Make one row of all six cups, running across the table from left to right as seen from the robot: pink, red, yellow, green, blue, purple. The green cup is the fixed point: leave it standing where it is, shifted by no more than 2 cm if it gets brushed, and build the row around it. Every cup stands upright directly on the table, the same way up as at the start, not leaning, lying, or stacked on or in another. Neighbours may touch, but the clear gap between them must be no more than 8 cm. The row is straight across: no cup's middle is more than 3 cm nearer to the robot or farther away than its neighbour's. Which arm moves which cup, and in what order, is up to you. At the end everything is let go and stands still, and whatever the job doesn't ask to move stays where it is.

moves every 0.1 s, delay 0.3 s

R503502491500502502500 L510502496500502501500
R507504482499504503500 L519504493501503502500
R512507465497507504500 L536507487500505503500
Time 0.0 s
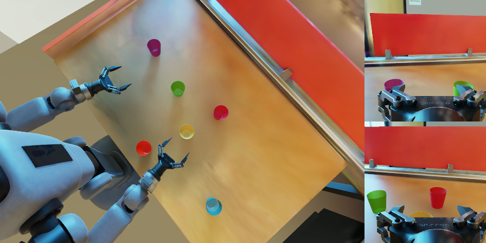C580 R500729265562527573576498436103e394703140 L434723347583523550552498415102e292704266

R516509453496510504500e492482485 L548511481498506504500e527525534
R520511444494511505500e492480483 L556511479498507504500e535527539
R520512442494510506500 L558513477498509505500
R522510440494511505500 L559513477498509505500
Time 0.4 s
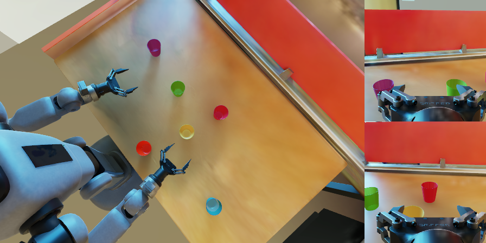C580 R504731255566531568571501430103e392701138 L445726343585526546547500412102e298709270

R520512440494512506500 L559514477498508505500
R520512440495512506500 L560515477498508505500e552516532
R521511440496512506500e500488490 L560515477498508505500e552511535
R522513439495512507500e505488488 L558515478499508505500
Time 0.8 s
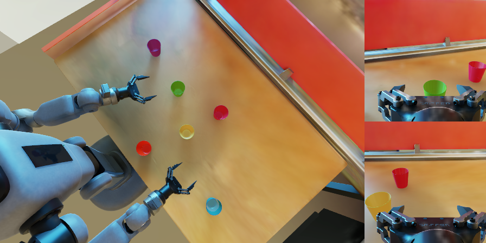C580 R513738228573544552558500418103e388693133 L472731333588534533535500406102e319720285

R521513439495511507500 L559516477499508505500
R520511443496511506500 L559516477499508506500e557498527
R519511445496510506500 L558516478499508506500e557493531
R516507459497507504500e514489485 L558516480500508506500
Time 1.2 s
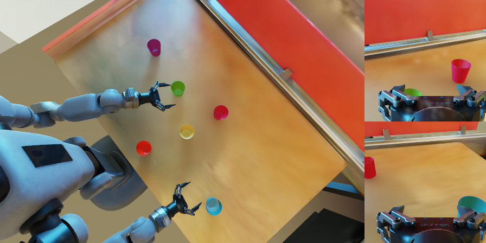C580 R520742207575553538545501411103e387690131 L494735324589540523525500403102e339724295

R513503471498505503500e516485482 L558519479500507506500
R504503485499502502500 L555518479500507506500
R501501494 L551518481500507506500e554476521
Re508487488 L538514488500505505500e541476523
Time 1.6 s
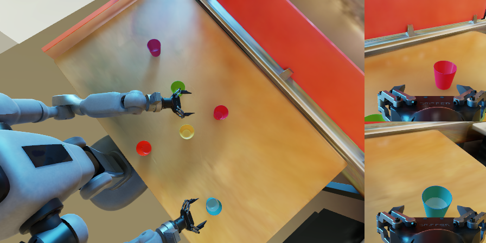C580 R527746188575560527533501406103e390688128 L519740315588546512514500401102e363721305

Re511484485 L526511495501503504500
R499502500 L512509497
L503504498e504496504
L499502501e500498505
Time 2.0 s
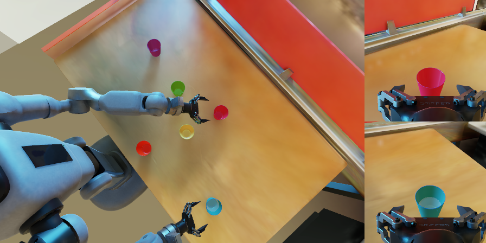C580 R528746185575561525532500405103e393684124 L539745307585552504505500400102e383714310

hold
hold
hold
hold
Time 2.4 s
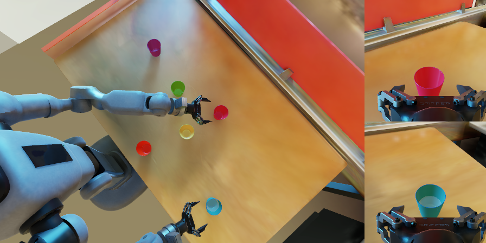C580 R528746185575561526532500405103e394683123 L539746307585553503504499400102e385712311

hold
hold
hold
hold
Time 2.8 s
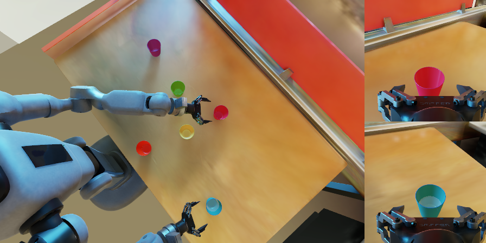C580 R528746185575561526532500405103e394682122 L539746307585553503504500400102e386712311

L508507500
L516513500
L525525500
L531532502e533478503
L524531504e530475510
L516526508
L510518504
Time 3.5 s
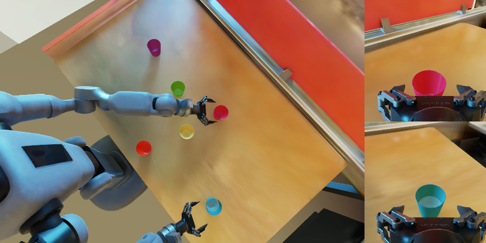C580 R528746185575561525532500405103e394682122 L548751306586552503504499400102e392709310

L507511502
L503506502501500501460
L500503502501500500460
L500502499500500500467
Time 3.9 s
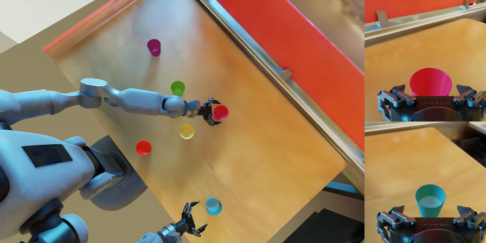C580 R528746185575561525532500405103e394682122 L555759307585553503504499400102e402699315

L499502499500500500484
L499502499500500501484
L499502499500500501484
L499495499
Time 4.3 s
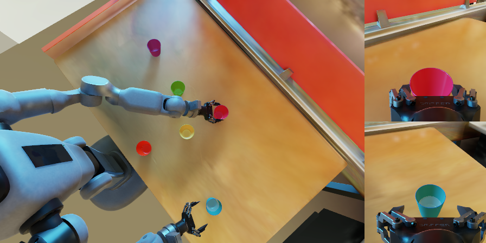C580 R528746185575561525532500405103e394682122 L556760308585552504504500400076e403698316

L499488499
L501478500
L502471500
L503478499e500492511
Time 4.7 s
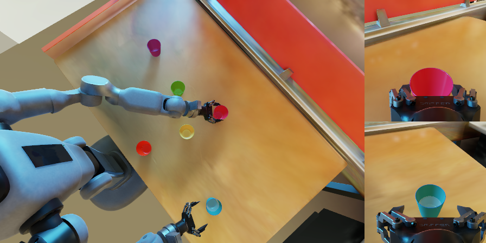C580 R528746185575561525532500405103e394682122 L555759308584554504504500400076e403697317

L502490498e501493507
L501498499
hold
L501498500
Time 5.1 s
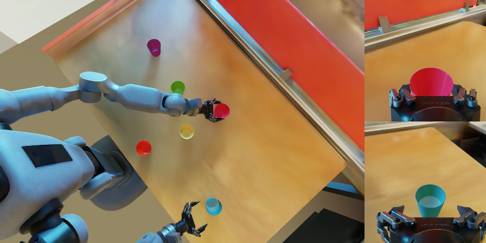C580 R528746185575561525532500405103e394682122 L555752308584553504504500400076e403696320

L501498500
L501498500
hold
hold
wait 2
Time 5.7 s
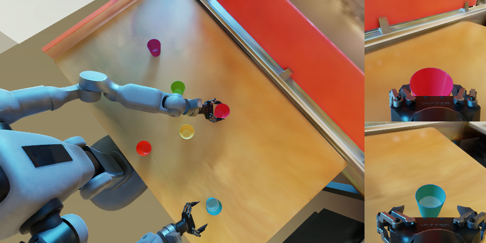C580 R528746185575561525532500405103e394682122 L555751308585553504504500400076e402695321

L493495506500499500490
L486490513500497500490
L473480525500495500490
L464472529499495499490e465500534
L460466534499494498490e461497537
L458465533501494499490
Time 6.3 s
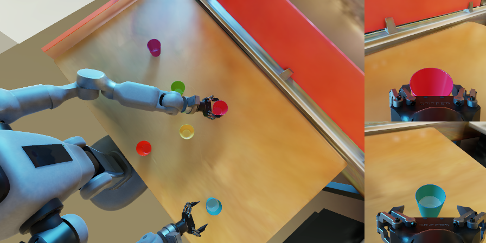C580 R528746185575561525532500405103e394682122 L551749313584554507508501400076e398696324

L457467532500494499490
L456469535500494499490
L454475538500493499490e458489526
L454478538500493499490e458485526
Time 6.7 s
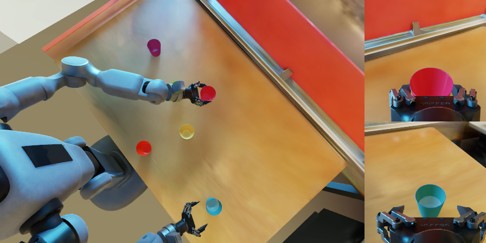C580 R528746185575561525532500405103e394682122 L531736331583553517520500402076e379695339

L453486540501493500490
L453491540500492499490
L451497541500492500490
L451498542500492500490e454481514
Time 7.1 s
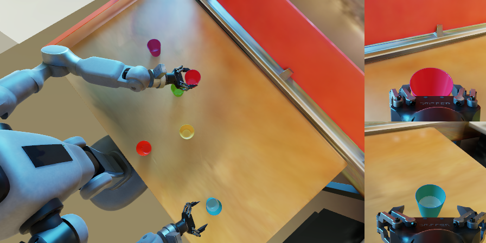C580 R528746185575561525532500405103e394682122 L511728349580553526531500405076e361691348

L452497544500492499490e455478512
L451499543501492500490
L451500542500492500490
L451499543500492500490
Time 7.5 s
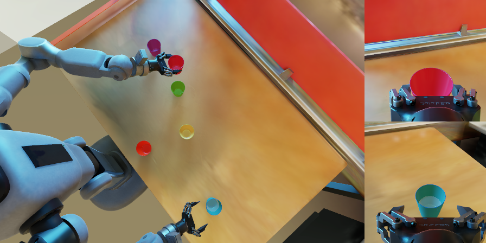C580 R528746185575561525532500405103e394682122 L493727366577553535541500409076e344686352

L451499545500492500490
L451499543500492500490
L451499544500492500490
L451500544500492500490
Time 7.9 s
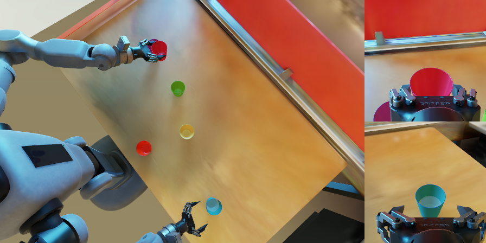C580 R528746185575561525532500405103e394682122 L470727387572553545553500415076e325676354

L451505545501492500490
L452510545501491501490
L463525533500493501490e487498494
L476534522500496500490e495510494
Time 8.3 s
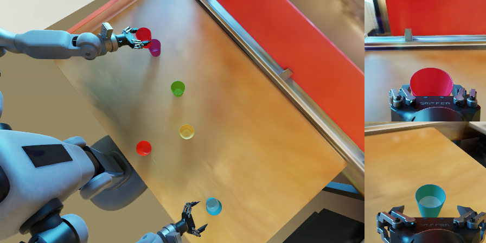C580 R528746185575561525532500405103e394682122 L452727403567552552562499421076e313667353

L487552510
L495559506
L496555500
L495543502
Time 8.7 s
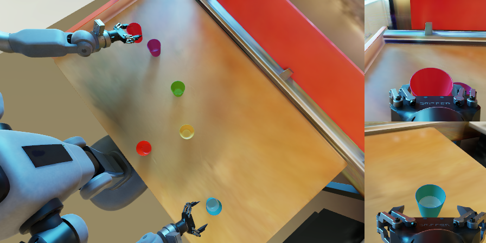C580 R528746185575561525532500405103e394682122 L439740415563552558568500427076e309667351

L497525504
L497519502
L498509502500500501527
L499504500500500501527
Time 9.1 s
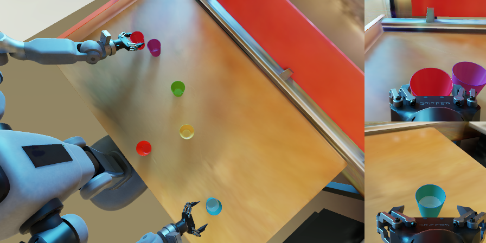C580 R528746185575561525532500405103e394682122 L439758415563553558568499427076e312675349

L499501500500500500521e499504497
L500501500500500500507
hold
hold
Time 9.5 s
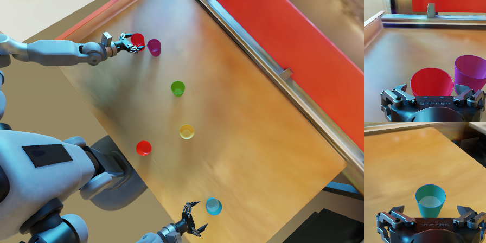C580 R528746185575561525532500405103e394682122 L439760415562553558568500427099e313677349

hold
hold
hold
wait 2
L496490497
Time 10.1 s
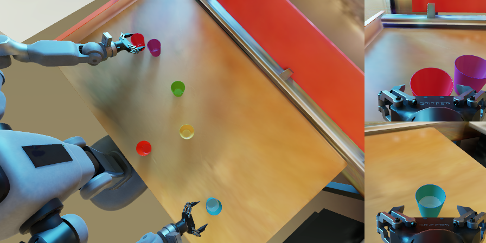C580 R528746185575561525532500405103e394682122 L439760415562553558568500427102e313677348

L493481494
L494470490500502501500
L495466485499505501500
L507472484496514504500
L518483482493522509500
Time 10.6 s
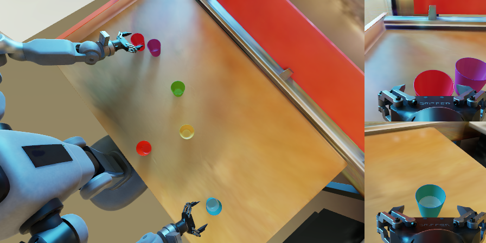C580 R528746185575561525532500405103e394682122 L436754413562554557568501427102e310672349

L523488490494524510500
L523494495495524511500
L522500496496523512500
L523500497497522512500
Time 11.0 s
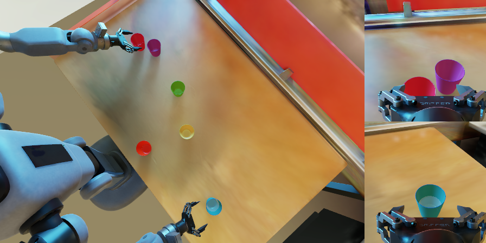C580 R528746185575561525532500405103e394682122 L440746406568563537548500412102e309665351

L517500500498516509500
L512500502499511505500
L503502503500505503500
L501501502
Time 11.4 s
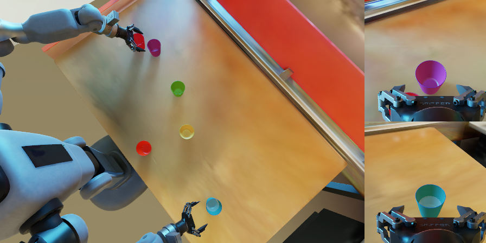C580 R528746185575561525532500405103e394682122 L451746401563577507512500401102e322668357

hold
hold
hold
L504507501
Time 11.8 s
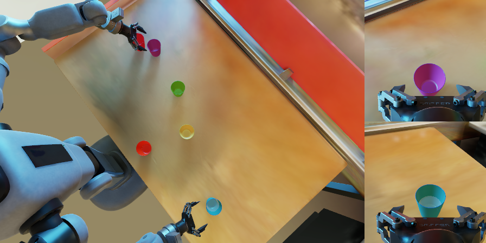C580 R528746185575561525532500405103e394682122 L452746402562579505507500400102e328669358

L509514501
L517524501
L521531503
L518528503
L512522504e519503502
L508513505e513498503
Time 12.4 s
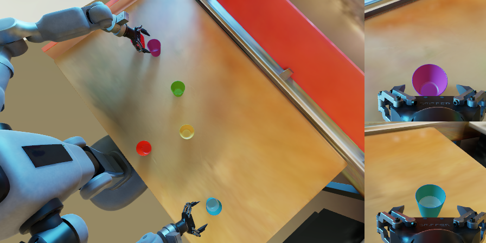C580 R528746185575561525532500405103e394682122 L457754402562579504507500400102e333672358

L506510503
L503505502500500500460
L501501501500500500460
L500499501500500500467
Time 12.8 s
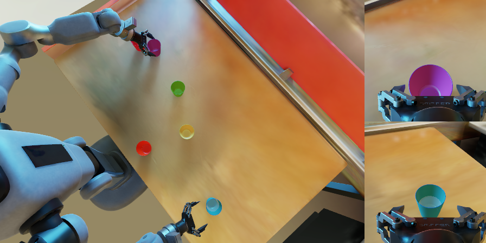C580 R528746185575561525532500405103e394682122 L463762403561579504507500400102e340674358

L501499501500500500483
L501499501500500500483
L501499500500500500483
L500492499
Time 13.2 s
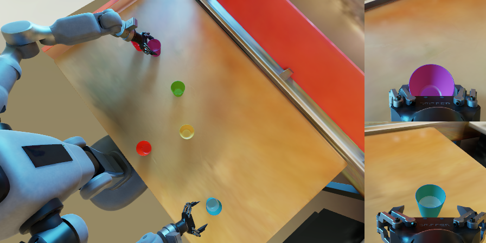C580 R528746185575561525532500405103e394682122 L463763403561579505507500400077e341675358

L500485499
L502477501
L502473501
L502482499
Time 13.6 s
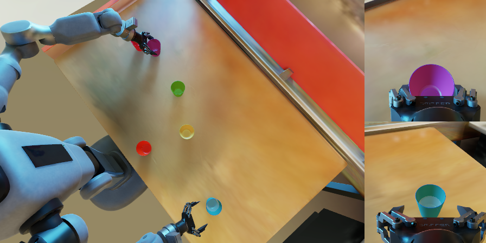C580 R528746185575561525532500405103e394682122 L462761403561579504507500400077e341674359

L502493499e498493503
Le500495502
hold
hold
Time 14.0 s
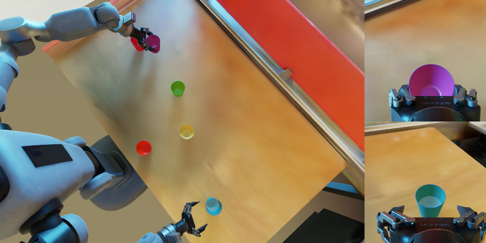C580 R528746185575561525532500405103e394682122 L463754403561579504507500400077e339671360

hold
L511499496
L522499491
L539498480
L547499477500501500490
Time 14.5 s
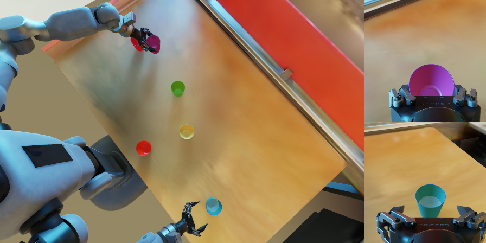C580 R528746185575561525532500405103e394682122 L464754403561579505508500400077e342671360

L554498470
L554499469e544502496
L554500465500501500490e544500494
L552500463
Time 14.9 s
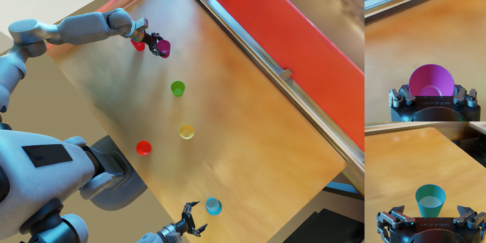C580 R528746185575561525532500405103e394682122 L483754393561579504506500400077e354674358

L548501459499501500490
L546500456499502500490
L542500454
L539500451
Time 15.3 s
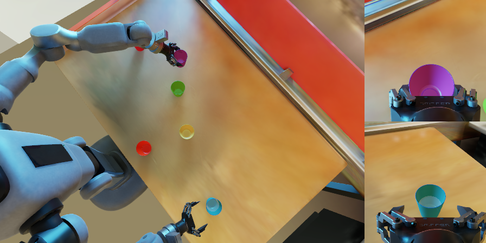C580 R528746185575561525532500405103e394682122 L505753376562578503505500400077e372675355

L535501446501502501490
L532500444
L527500442500502500490
L523500440
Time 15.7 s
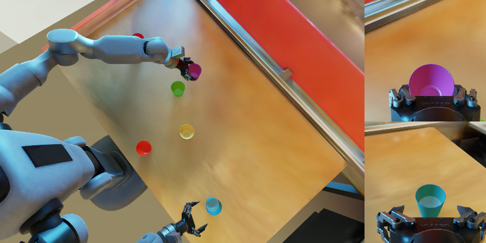C580 R528746185575561525532500405103e394682122 L520753359562578502504500400077e385674350

L518501436e524499484
L515501432500503501490e523500482
L511499433501503500490
L507499433
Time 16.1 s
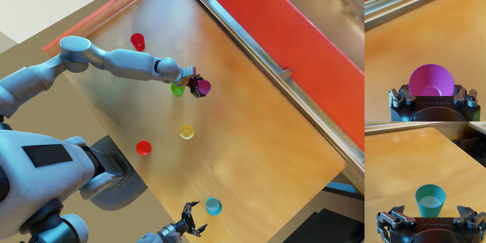C580 R528746185575561525532500405103e394682122 L532753331562579501503499400077e397675343

L502505434499502501490e516505482
L502506439499503500490e517500483
L501514465
L499524480
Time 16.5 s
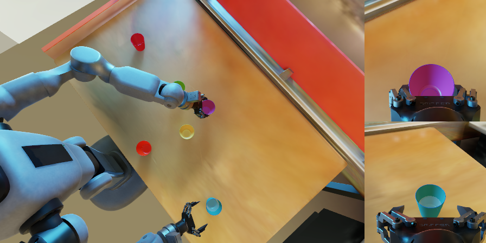C580 R528746185575561525532500405103e394682122 L536754304561579500500499400077e404678335

L498524496
L499518500e507490499
L501508502500500500527e507487502
L501502503501500500527
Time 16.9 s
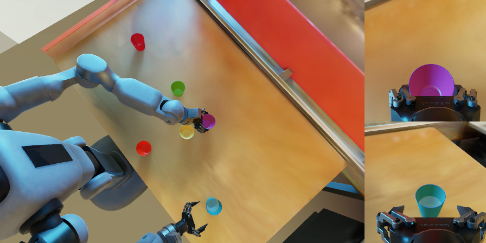C580 R528746185575561525532500405103e394682122 L536761294562579499498500400077e408678330

L500501501500500500521
L500501500500500501506
hold
hold
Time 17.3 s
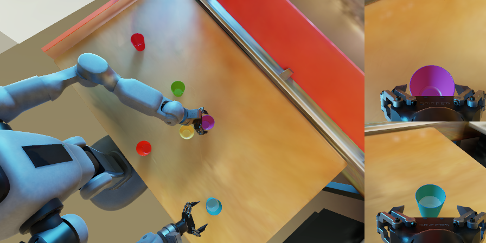C580 R528746185575561525532500405103e394682122 L536762294562578499499500400099e410677330

hold
hold
hold
hold
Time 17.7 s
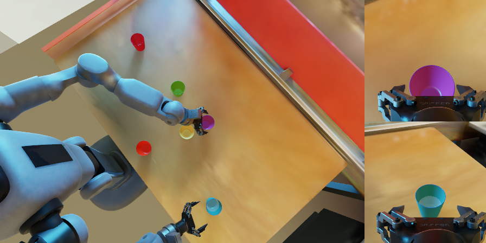C580 R528746185575561525532500405103e394682122 L536763294561579499499500400102e409676331

hold
L496491500
L492483500
L488469499
L484461497e491475524
L476465491500501496500e485476527
L468473487501501493500
L456490478499501494500
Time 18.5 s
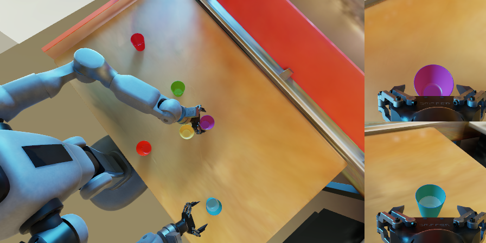C580 R528746185575561525532500405103e394682122 L532755295560580500500500400102e406674335

L455494474498501493500
L454499474499501492500e470509516
L454501476499501492500e471511512
L456502476499501492500
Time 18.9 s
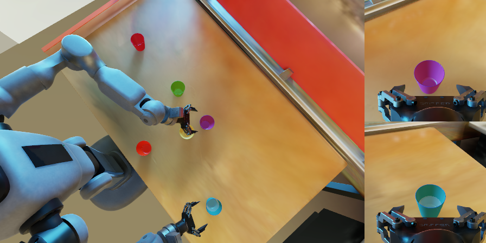C580 R528746185575561525532500405103e394682122 L516745291569573502502501400102e395671346

L458502478499501493500
L468501481499501495500
L478500487499500496500
L489499493
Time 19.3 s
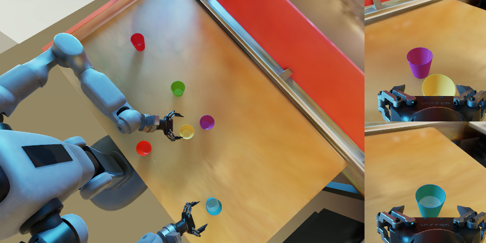C580 R528746185575561525532500405103e394682122 L499746284577564502502501400102e385676350

L495501497
hold
hold
hold
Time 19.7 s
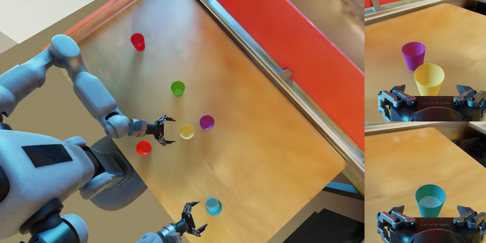C580 R528746185575561525532500405103e394682122 L494746281579562501502500400102e381678350

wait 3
L507505500
L514512500
L524522502
L531530503
L528529505
L522524507
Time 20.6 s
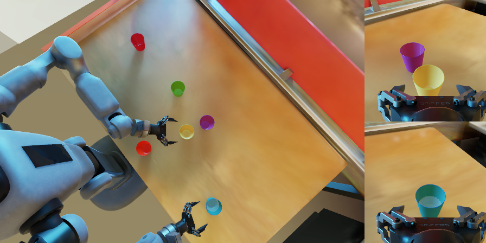C580 R528746185575561525532500405103e394682122 L498749280579561501501499400102e383680349

L515516505
L511512503e503509492
L506507501501500501460e500507495
L501503501500500501460
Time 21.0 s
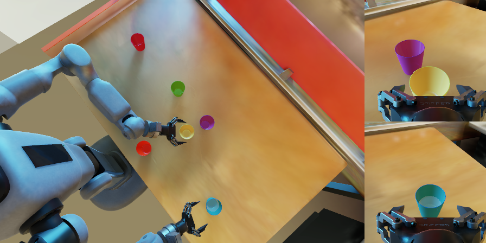C580 R528746185575561525532500405103e394682122 L509759281579561501502499400102e388683343

L501499501500500500468
L500500501500500500484
L500500501500500500484
L500500501500500500484
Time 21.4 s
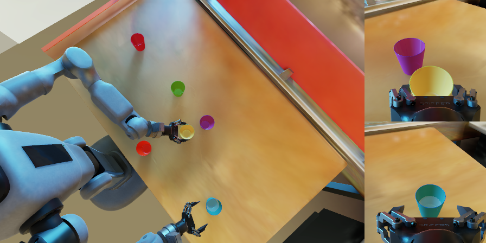C580 R528746185575561525532500405103e394682122 L510761281579562501502500400076e389685342

L500493501
L500486500
L501478499
L501475498
L501483499
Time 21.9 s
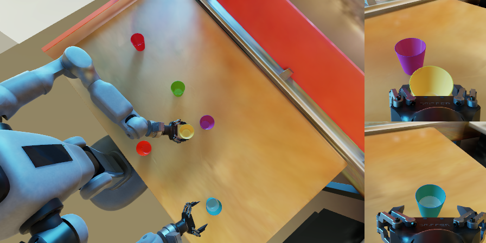C580 R528746185575561525532500405103e394682122 L510758282579562502502500400076e389684343

L501493499e498502500
L499501500e497504499
hold
hold
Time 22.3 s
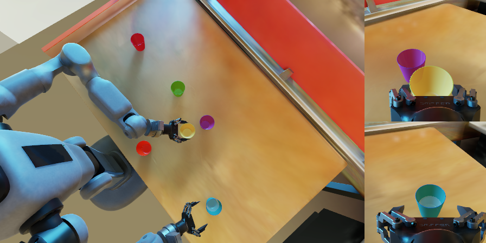C580 R528746185575561525532500405103e394682122 L510752281579561501502500400076e389682344

hold
L491500509500498500490
L483500519500495500490
L472499532500493500490
L465498538500491500490
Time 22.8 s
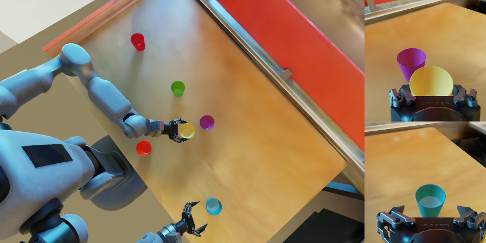C580 R528746185575561525532500405103e394682122 L510752282579562502502500400076e387683345

L460498547500489500490e452505515
L459497546499490500490e448505513
L460499551499489500490
L463497552499488499490
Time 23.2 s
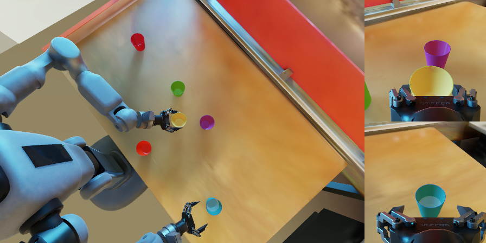C580 R528746185575561525532500405103e394682122 L496752300578561513517501401076e372682351

L466497554500488500490
L468498556500488500490
L475497560500488499490e461495502
L479500563500488500490e466497499
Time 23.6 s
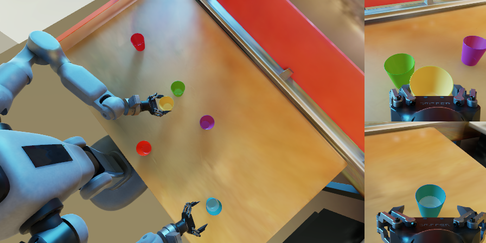C580 R528746185575561525532500405103e394682122 L481752321575562525531500405076e355680356

L492500565500488500490
L503499566500488500490
L513500554500491500490
L517503542501494500490
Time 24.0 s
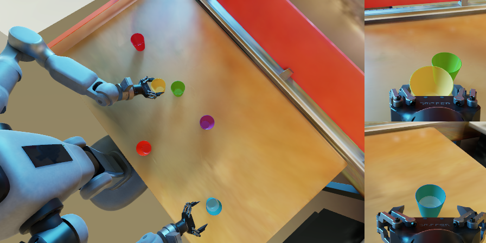C580 R528746185575561525532500405103e394682122 L471751349569562538549500413076e342677357

L513516523
L506526513e507516493
L501526506e503515492
L499520502
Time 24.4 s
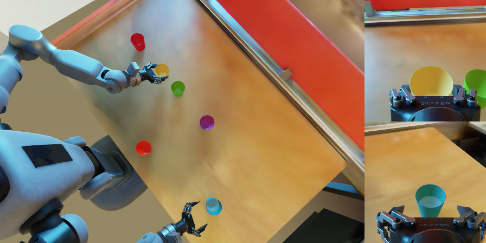C580 R528746185575561525532500405103e394682122 L477752365566561544556500417076e343677357

L500508502500499500527
L500503500499499500527
L500501500500500500521
L500501500500500500507
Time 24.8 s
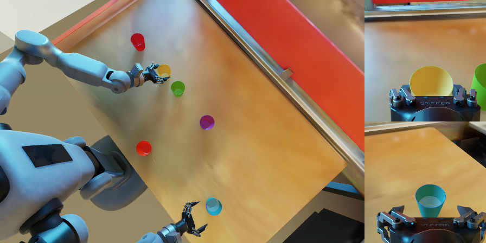C580 R528746185575561525532500405103e394682122 L477760367565561545557500418078e345681355

hold
hold
hold
hold
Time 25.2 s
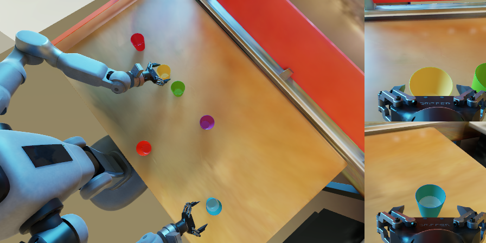C580 R528746185575561525532500405103e395683122 L477760367565561545557500418102e345681355

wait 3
R506507502 L497491498
R513513504 L493482495
R523521507 L490468491
R530527510e542513498 L488460486500502499500
R528525509e540508497 L485466467500510499500
R521522506 L482475451500517499500
R514515504 L480489438500522500500e467488498
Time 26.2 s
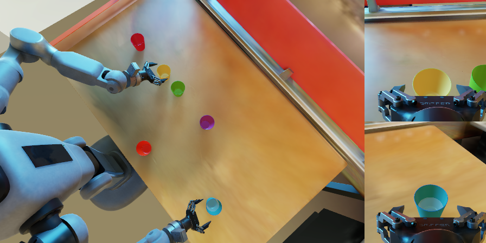C580 R536754188575561525532501405103e403687123 L473751364564562545557500418102e339677357

R510510503 L479496434500524500500e469491496
R505505502500500500460 L478500433499524500500
R502502501500500500460e508495496 L479499435500524500500
R501500501500500500467e508493494 L478501434500524501500
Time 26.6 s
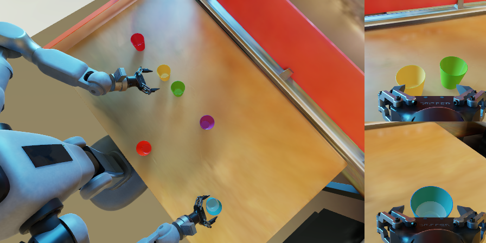C580 R542760190575561525532500405103e412690123 L466745345574561527535500406102e329671357

R499501500499500500483 L478500434500524501500
R499501500499500500483 L478500435500524500500
R499501500500500500483 L479500437500524500500e493501497
R499494500 L479500438500524500500e496505497
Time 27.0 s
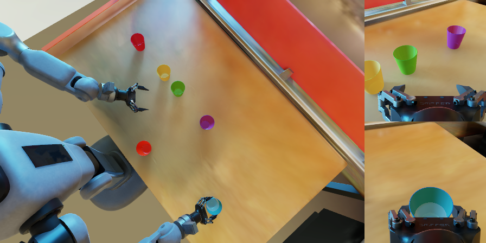C580 R544760190575561525532500405077e415689122 L457745317579562499499500400102e321667357

R499487500 L479499438500524500500
R501477500e504487491 L480499439500523500500
R502471501e506484489 L481499441500522500500
R503480501 L486499456500516500500
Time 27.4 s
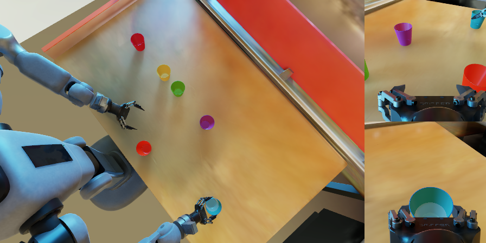C580 R543760190574562525532500405077e415688122 L448746290573562471463500407102e320667356

R502491501 L491499471500511500500
R501498500 L496499487500506500500
R502497501e505495497 L500499497
R502497501e505495497
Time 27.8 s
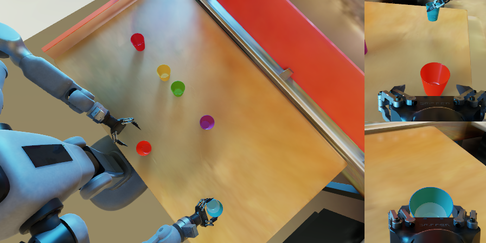C580 R543753190575562525532500405077e416684119 L441746267561562451438499422102e325670357

R501498501
hold
hold
hold
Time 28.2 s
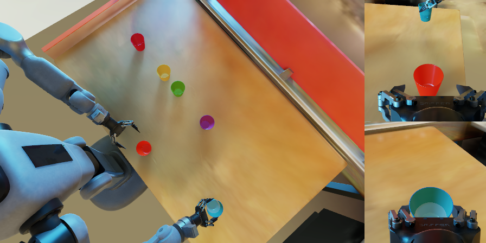C580 R543752190575561525532500405077e417683118 L441746266561562450437499423102e326670357

R495500510500499500490
R491500520500497500490
R482498539500495500490
R477497552500494500490
R471497563501492500490e517508505
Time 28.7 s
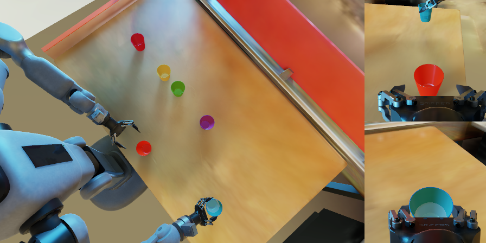C580 R542752192575562526532500405077e417683119 L441746267561562450437499423102e326670357

R470498564501493500490e520510507
R470497565501492500490
R471496566501492500490
R473497566501492500490
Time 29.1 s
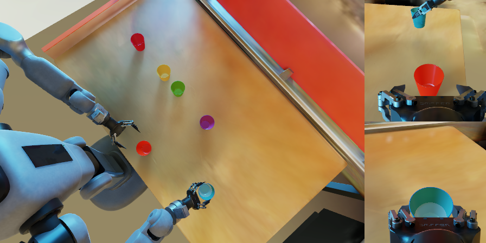C580 R532752212572562531540499408077e421687121 L441746267561562450437500423102e326670357

R473497567502492500490e524527525
R475497567501493500490e527527529
R476497568501492500490
R479497569502492500490
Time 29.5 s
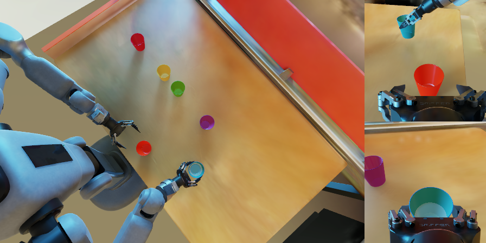C580 R519752241568562539550499414077e430698130 L441746267561562450437500423102e326670357

R482499567501493500490
R486498569500493500490e531524548
R489498569501493500490e537518550
R497497570501492499490
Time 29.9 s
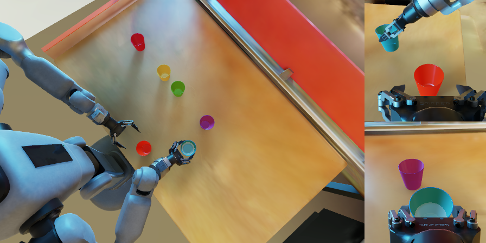C580 R510751268563562547560499420077e439709146 L441746267561562450437500423102e326670357

R500499569500492500490
R511498568500493500490
R518498566500494500490e541496554
R522501551500496500490e542488541
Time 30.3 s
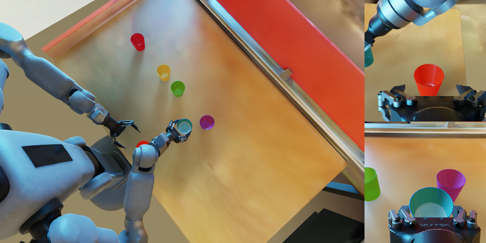C580 R507751296558562553568500427077e450716167 L441746267561562450437500423102e326670357

R525503538499497498490
R516517522
R508526512e516491507
R502526503e516490500
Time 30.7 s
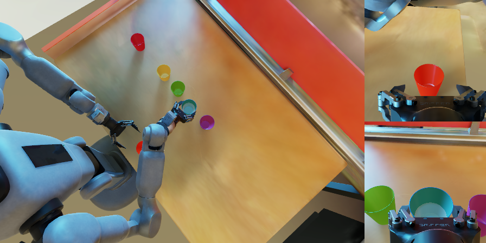C580 R514751318554562557573500432077e462716184 L441746267561562450437500423102e326670357

R504517499
R503507499500500500514
R501503500500499500512
R501502500500500500509
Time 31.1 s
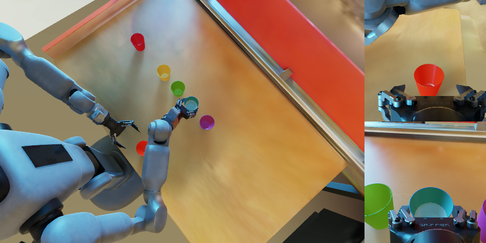C580 R515759321554562558573500432077e467713187 L441746267561562450437500423102e326670357

R502501499
hold
hold
hold
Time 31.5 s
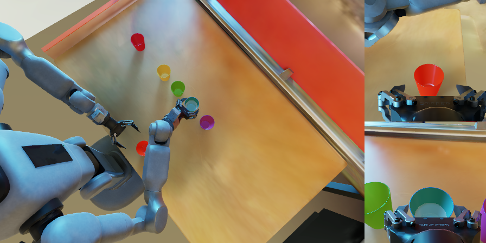C580 R516760321554561558573500432087e467713187 L441746267561562450437500423102e327671357

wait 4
R497491497500500500505 L505506496
R494481494500500500505 L511512492
R490468488501499500511 L518523485
R487461482501499500509e515486481 L523530481
R492465464501500500509e519478463 L520528483
R496469450501499499505 L516523489
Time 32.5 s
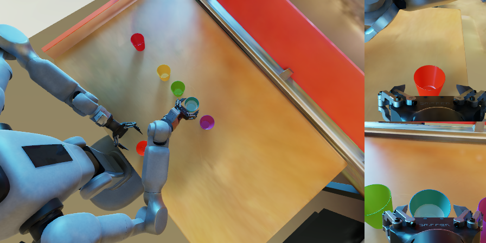C580 R515755319554562557573500432092e468712184 L445749264561561450437500423102e330675356

R499482439 L511516494
R501488438500500499500 L507511495
R501493452e508463452 L503506498500499500460
R499495467e510466467 L500503499500499500460
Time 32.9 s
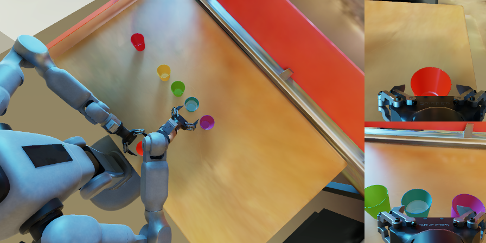C580 R513743302554561558573500432101e473704169 L453758257561561450436500423102e341684353

R499497484 L499501499500500500467
R497500495 L499500499500500500484
R496501501 L499493499500500500484
R497501501 L499486499500500500484
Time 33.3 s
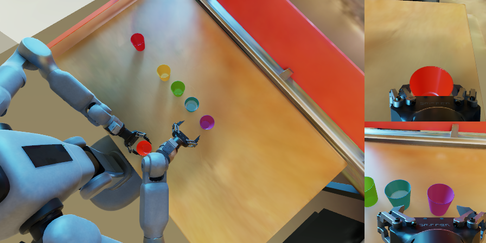C580 R515740284555561557573499431101e475692151 L454761257561562451437500422076e342686352

R497501500 L501477500
R497501500 L502473500
R498501500e506494501 L501481499
Re506494501 L500492499e502494504
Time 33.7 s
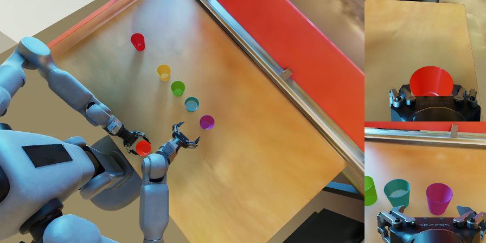C580 R514740284555561557573499432101e475691150 L453758257561562451437500422076e342685353

R502499500 Le502496503
hold
hold
hold
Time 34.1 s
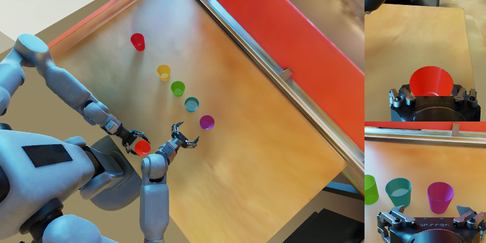C580 R513740284554561558573500432101e476690150 L454752257561562451437500422076e342683354

hold
hold
hold
hold
L499499512500497500490
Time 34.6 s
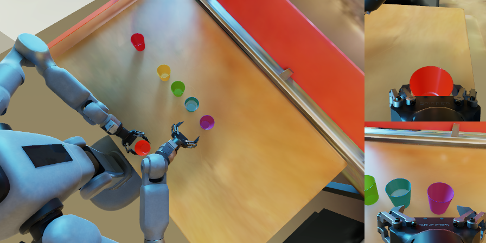C580 R513740284554561558573500432101e476690150 L454752257561562451437500422076e342683354

L497499525500493500490
L495500539500488500490
L493500544500486500490
L492500553500484500490
L493499558500482500490
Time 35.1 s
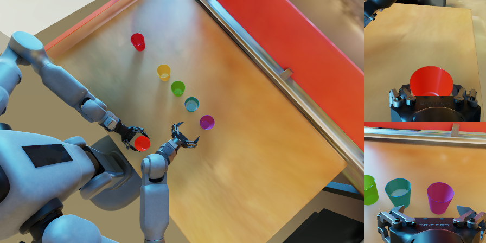C580 R513740284554561558573500432101e476690150 L453752264565562455443500418076e337680355

L494500563500481500490
L495499562500482500490
L497500563501481500490
L498500564501481500490e481491495
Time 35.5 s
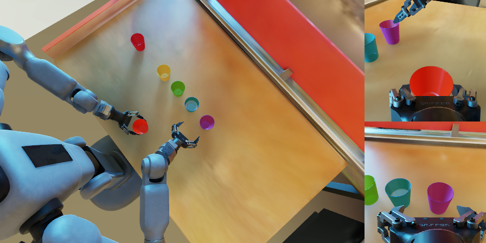C580 R513740284554561558573500432101e476690150 L450752288574561473466500406076e323672355

L498501564500481501490e484493495
L500501567500480500490
L503500566501481500490
L502502566501481501490
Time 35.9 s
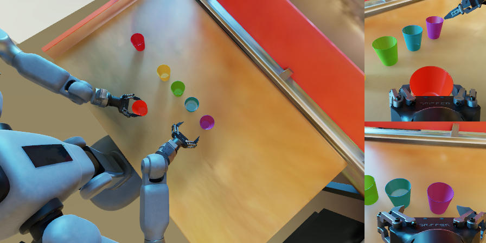C580 R513740284554561558573500432101e476690150 L449751317579562497497499400076e314666354

L505499566501481500490
L506499567501481500490
L509499566501481499490
L510499566501481499490e511519498
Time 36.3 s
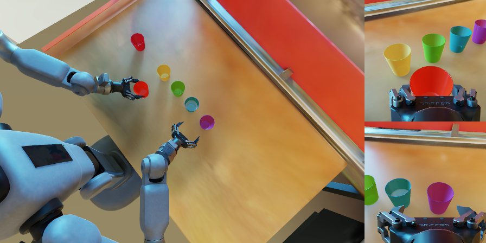C580 R513740284554561558573500432101e476690150 L450751340577562517522499402076e313665354

L511500565501481500490e515523498
L511501565500480501490
L511505557500483500490
L511507551501486500490
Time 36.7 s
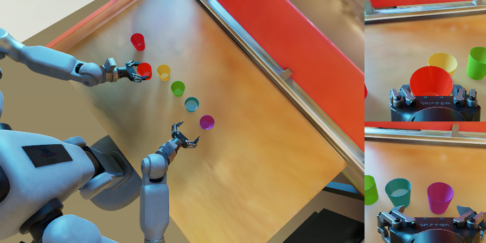C580 R513740284554561558573500432101e476690150 L454751370568561540551500414076e318671354

L504519533500491501490
L503523518501495500490
L499523508
L498519501
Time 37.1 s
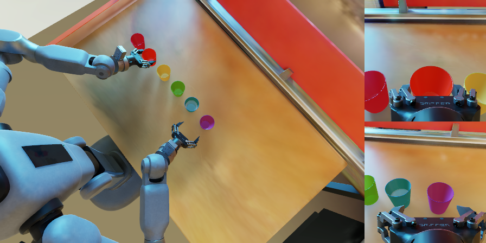C580 R513740284554561558573500432101e476690150 L458753388559562552566499425076e325678353

L498509502500500501527
L500504500500500501527
L500502500500500500521e499505497
L500501500500500500507e499504497
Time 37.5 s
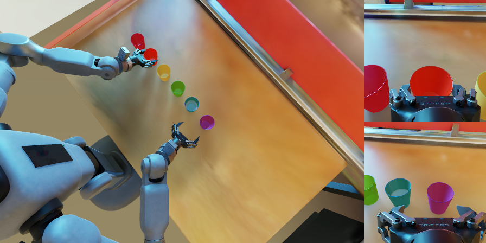C580 R513740284554561558573500432101e476690150 L458760391558561554568500427078e328681352

L499502500
hold
hold
hold
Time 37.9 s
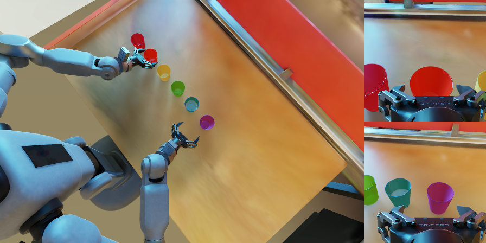C580 R513740284554561558573500432101e476690150 L458760391558561554568500427102e328682352

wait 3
L497492498
L495484495
L491471490
L489463485
L479462475
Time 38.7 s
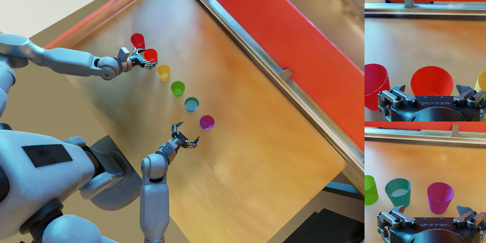C580 R513740284554561558573500432101e476690150 L456758391557561555569501428102e326680352

L470465466
L465475461
L467480460e469476494
L474488468e477483494
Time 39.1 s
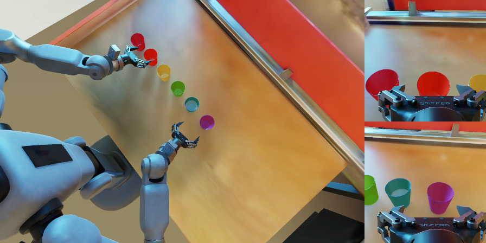C580 R513740284554561558573500432101e476690150 L448746385556561555569501428102e318674353

L483490477
L492493489
L498498495
hold
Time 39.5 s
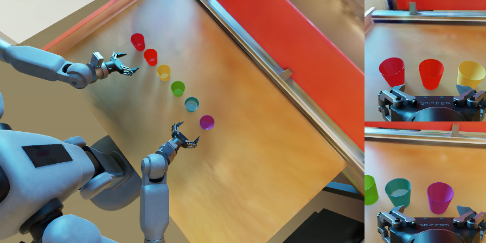C580 R513740284554561558573500432101e476690150 L436739372557562554569500427102e308665351

hold
hold
hold
hold
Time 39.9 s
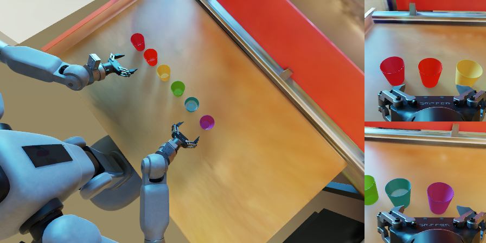C580 R513740284554561558573500432101e476690150 L434738370557561554569500427102e306663351

hold
hold
hold
hold
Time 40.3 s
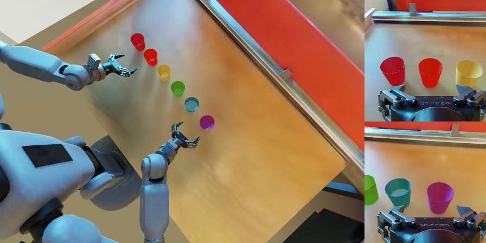C580 R513740284554561558573500432101e476690150 L434738371557561554569500427102e306663351

hold
hold
hold
hold
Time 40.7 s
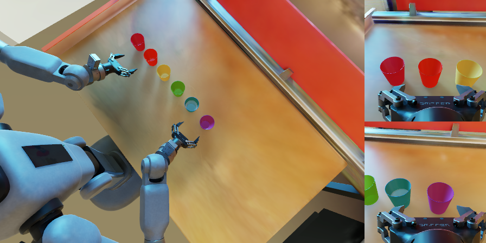C580 R513740284554561558573500432101e476690150 L434738370558561554569500427102e306663351

done
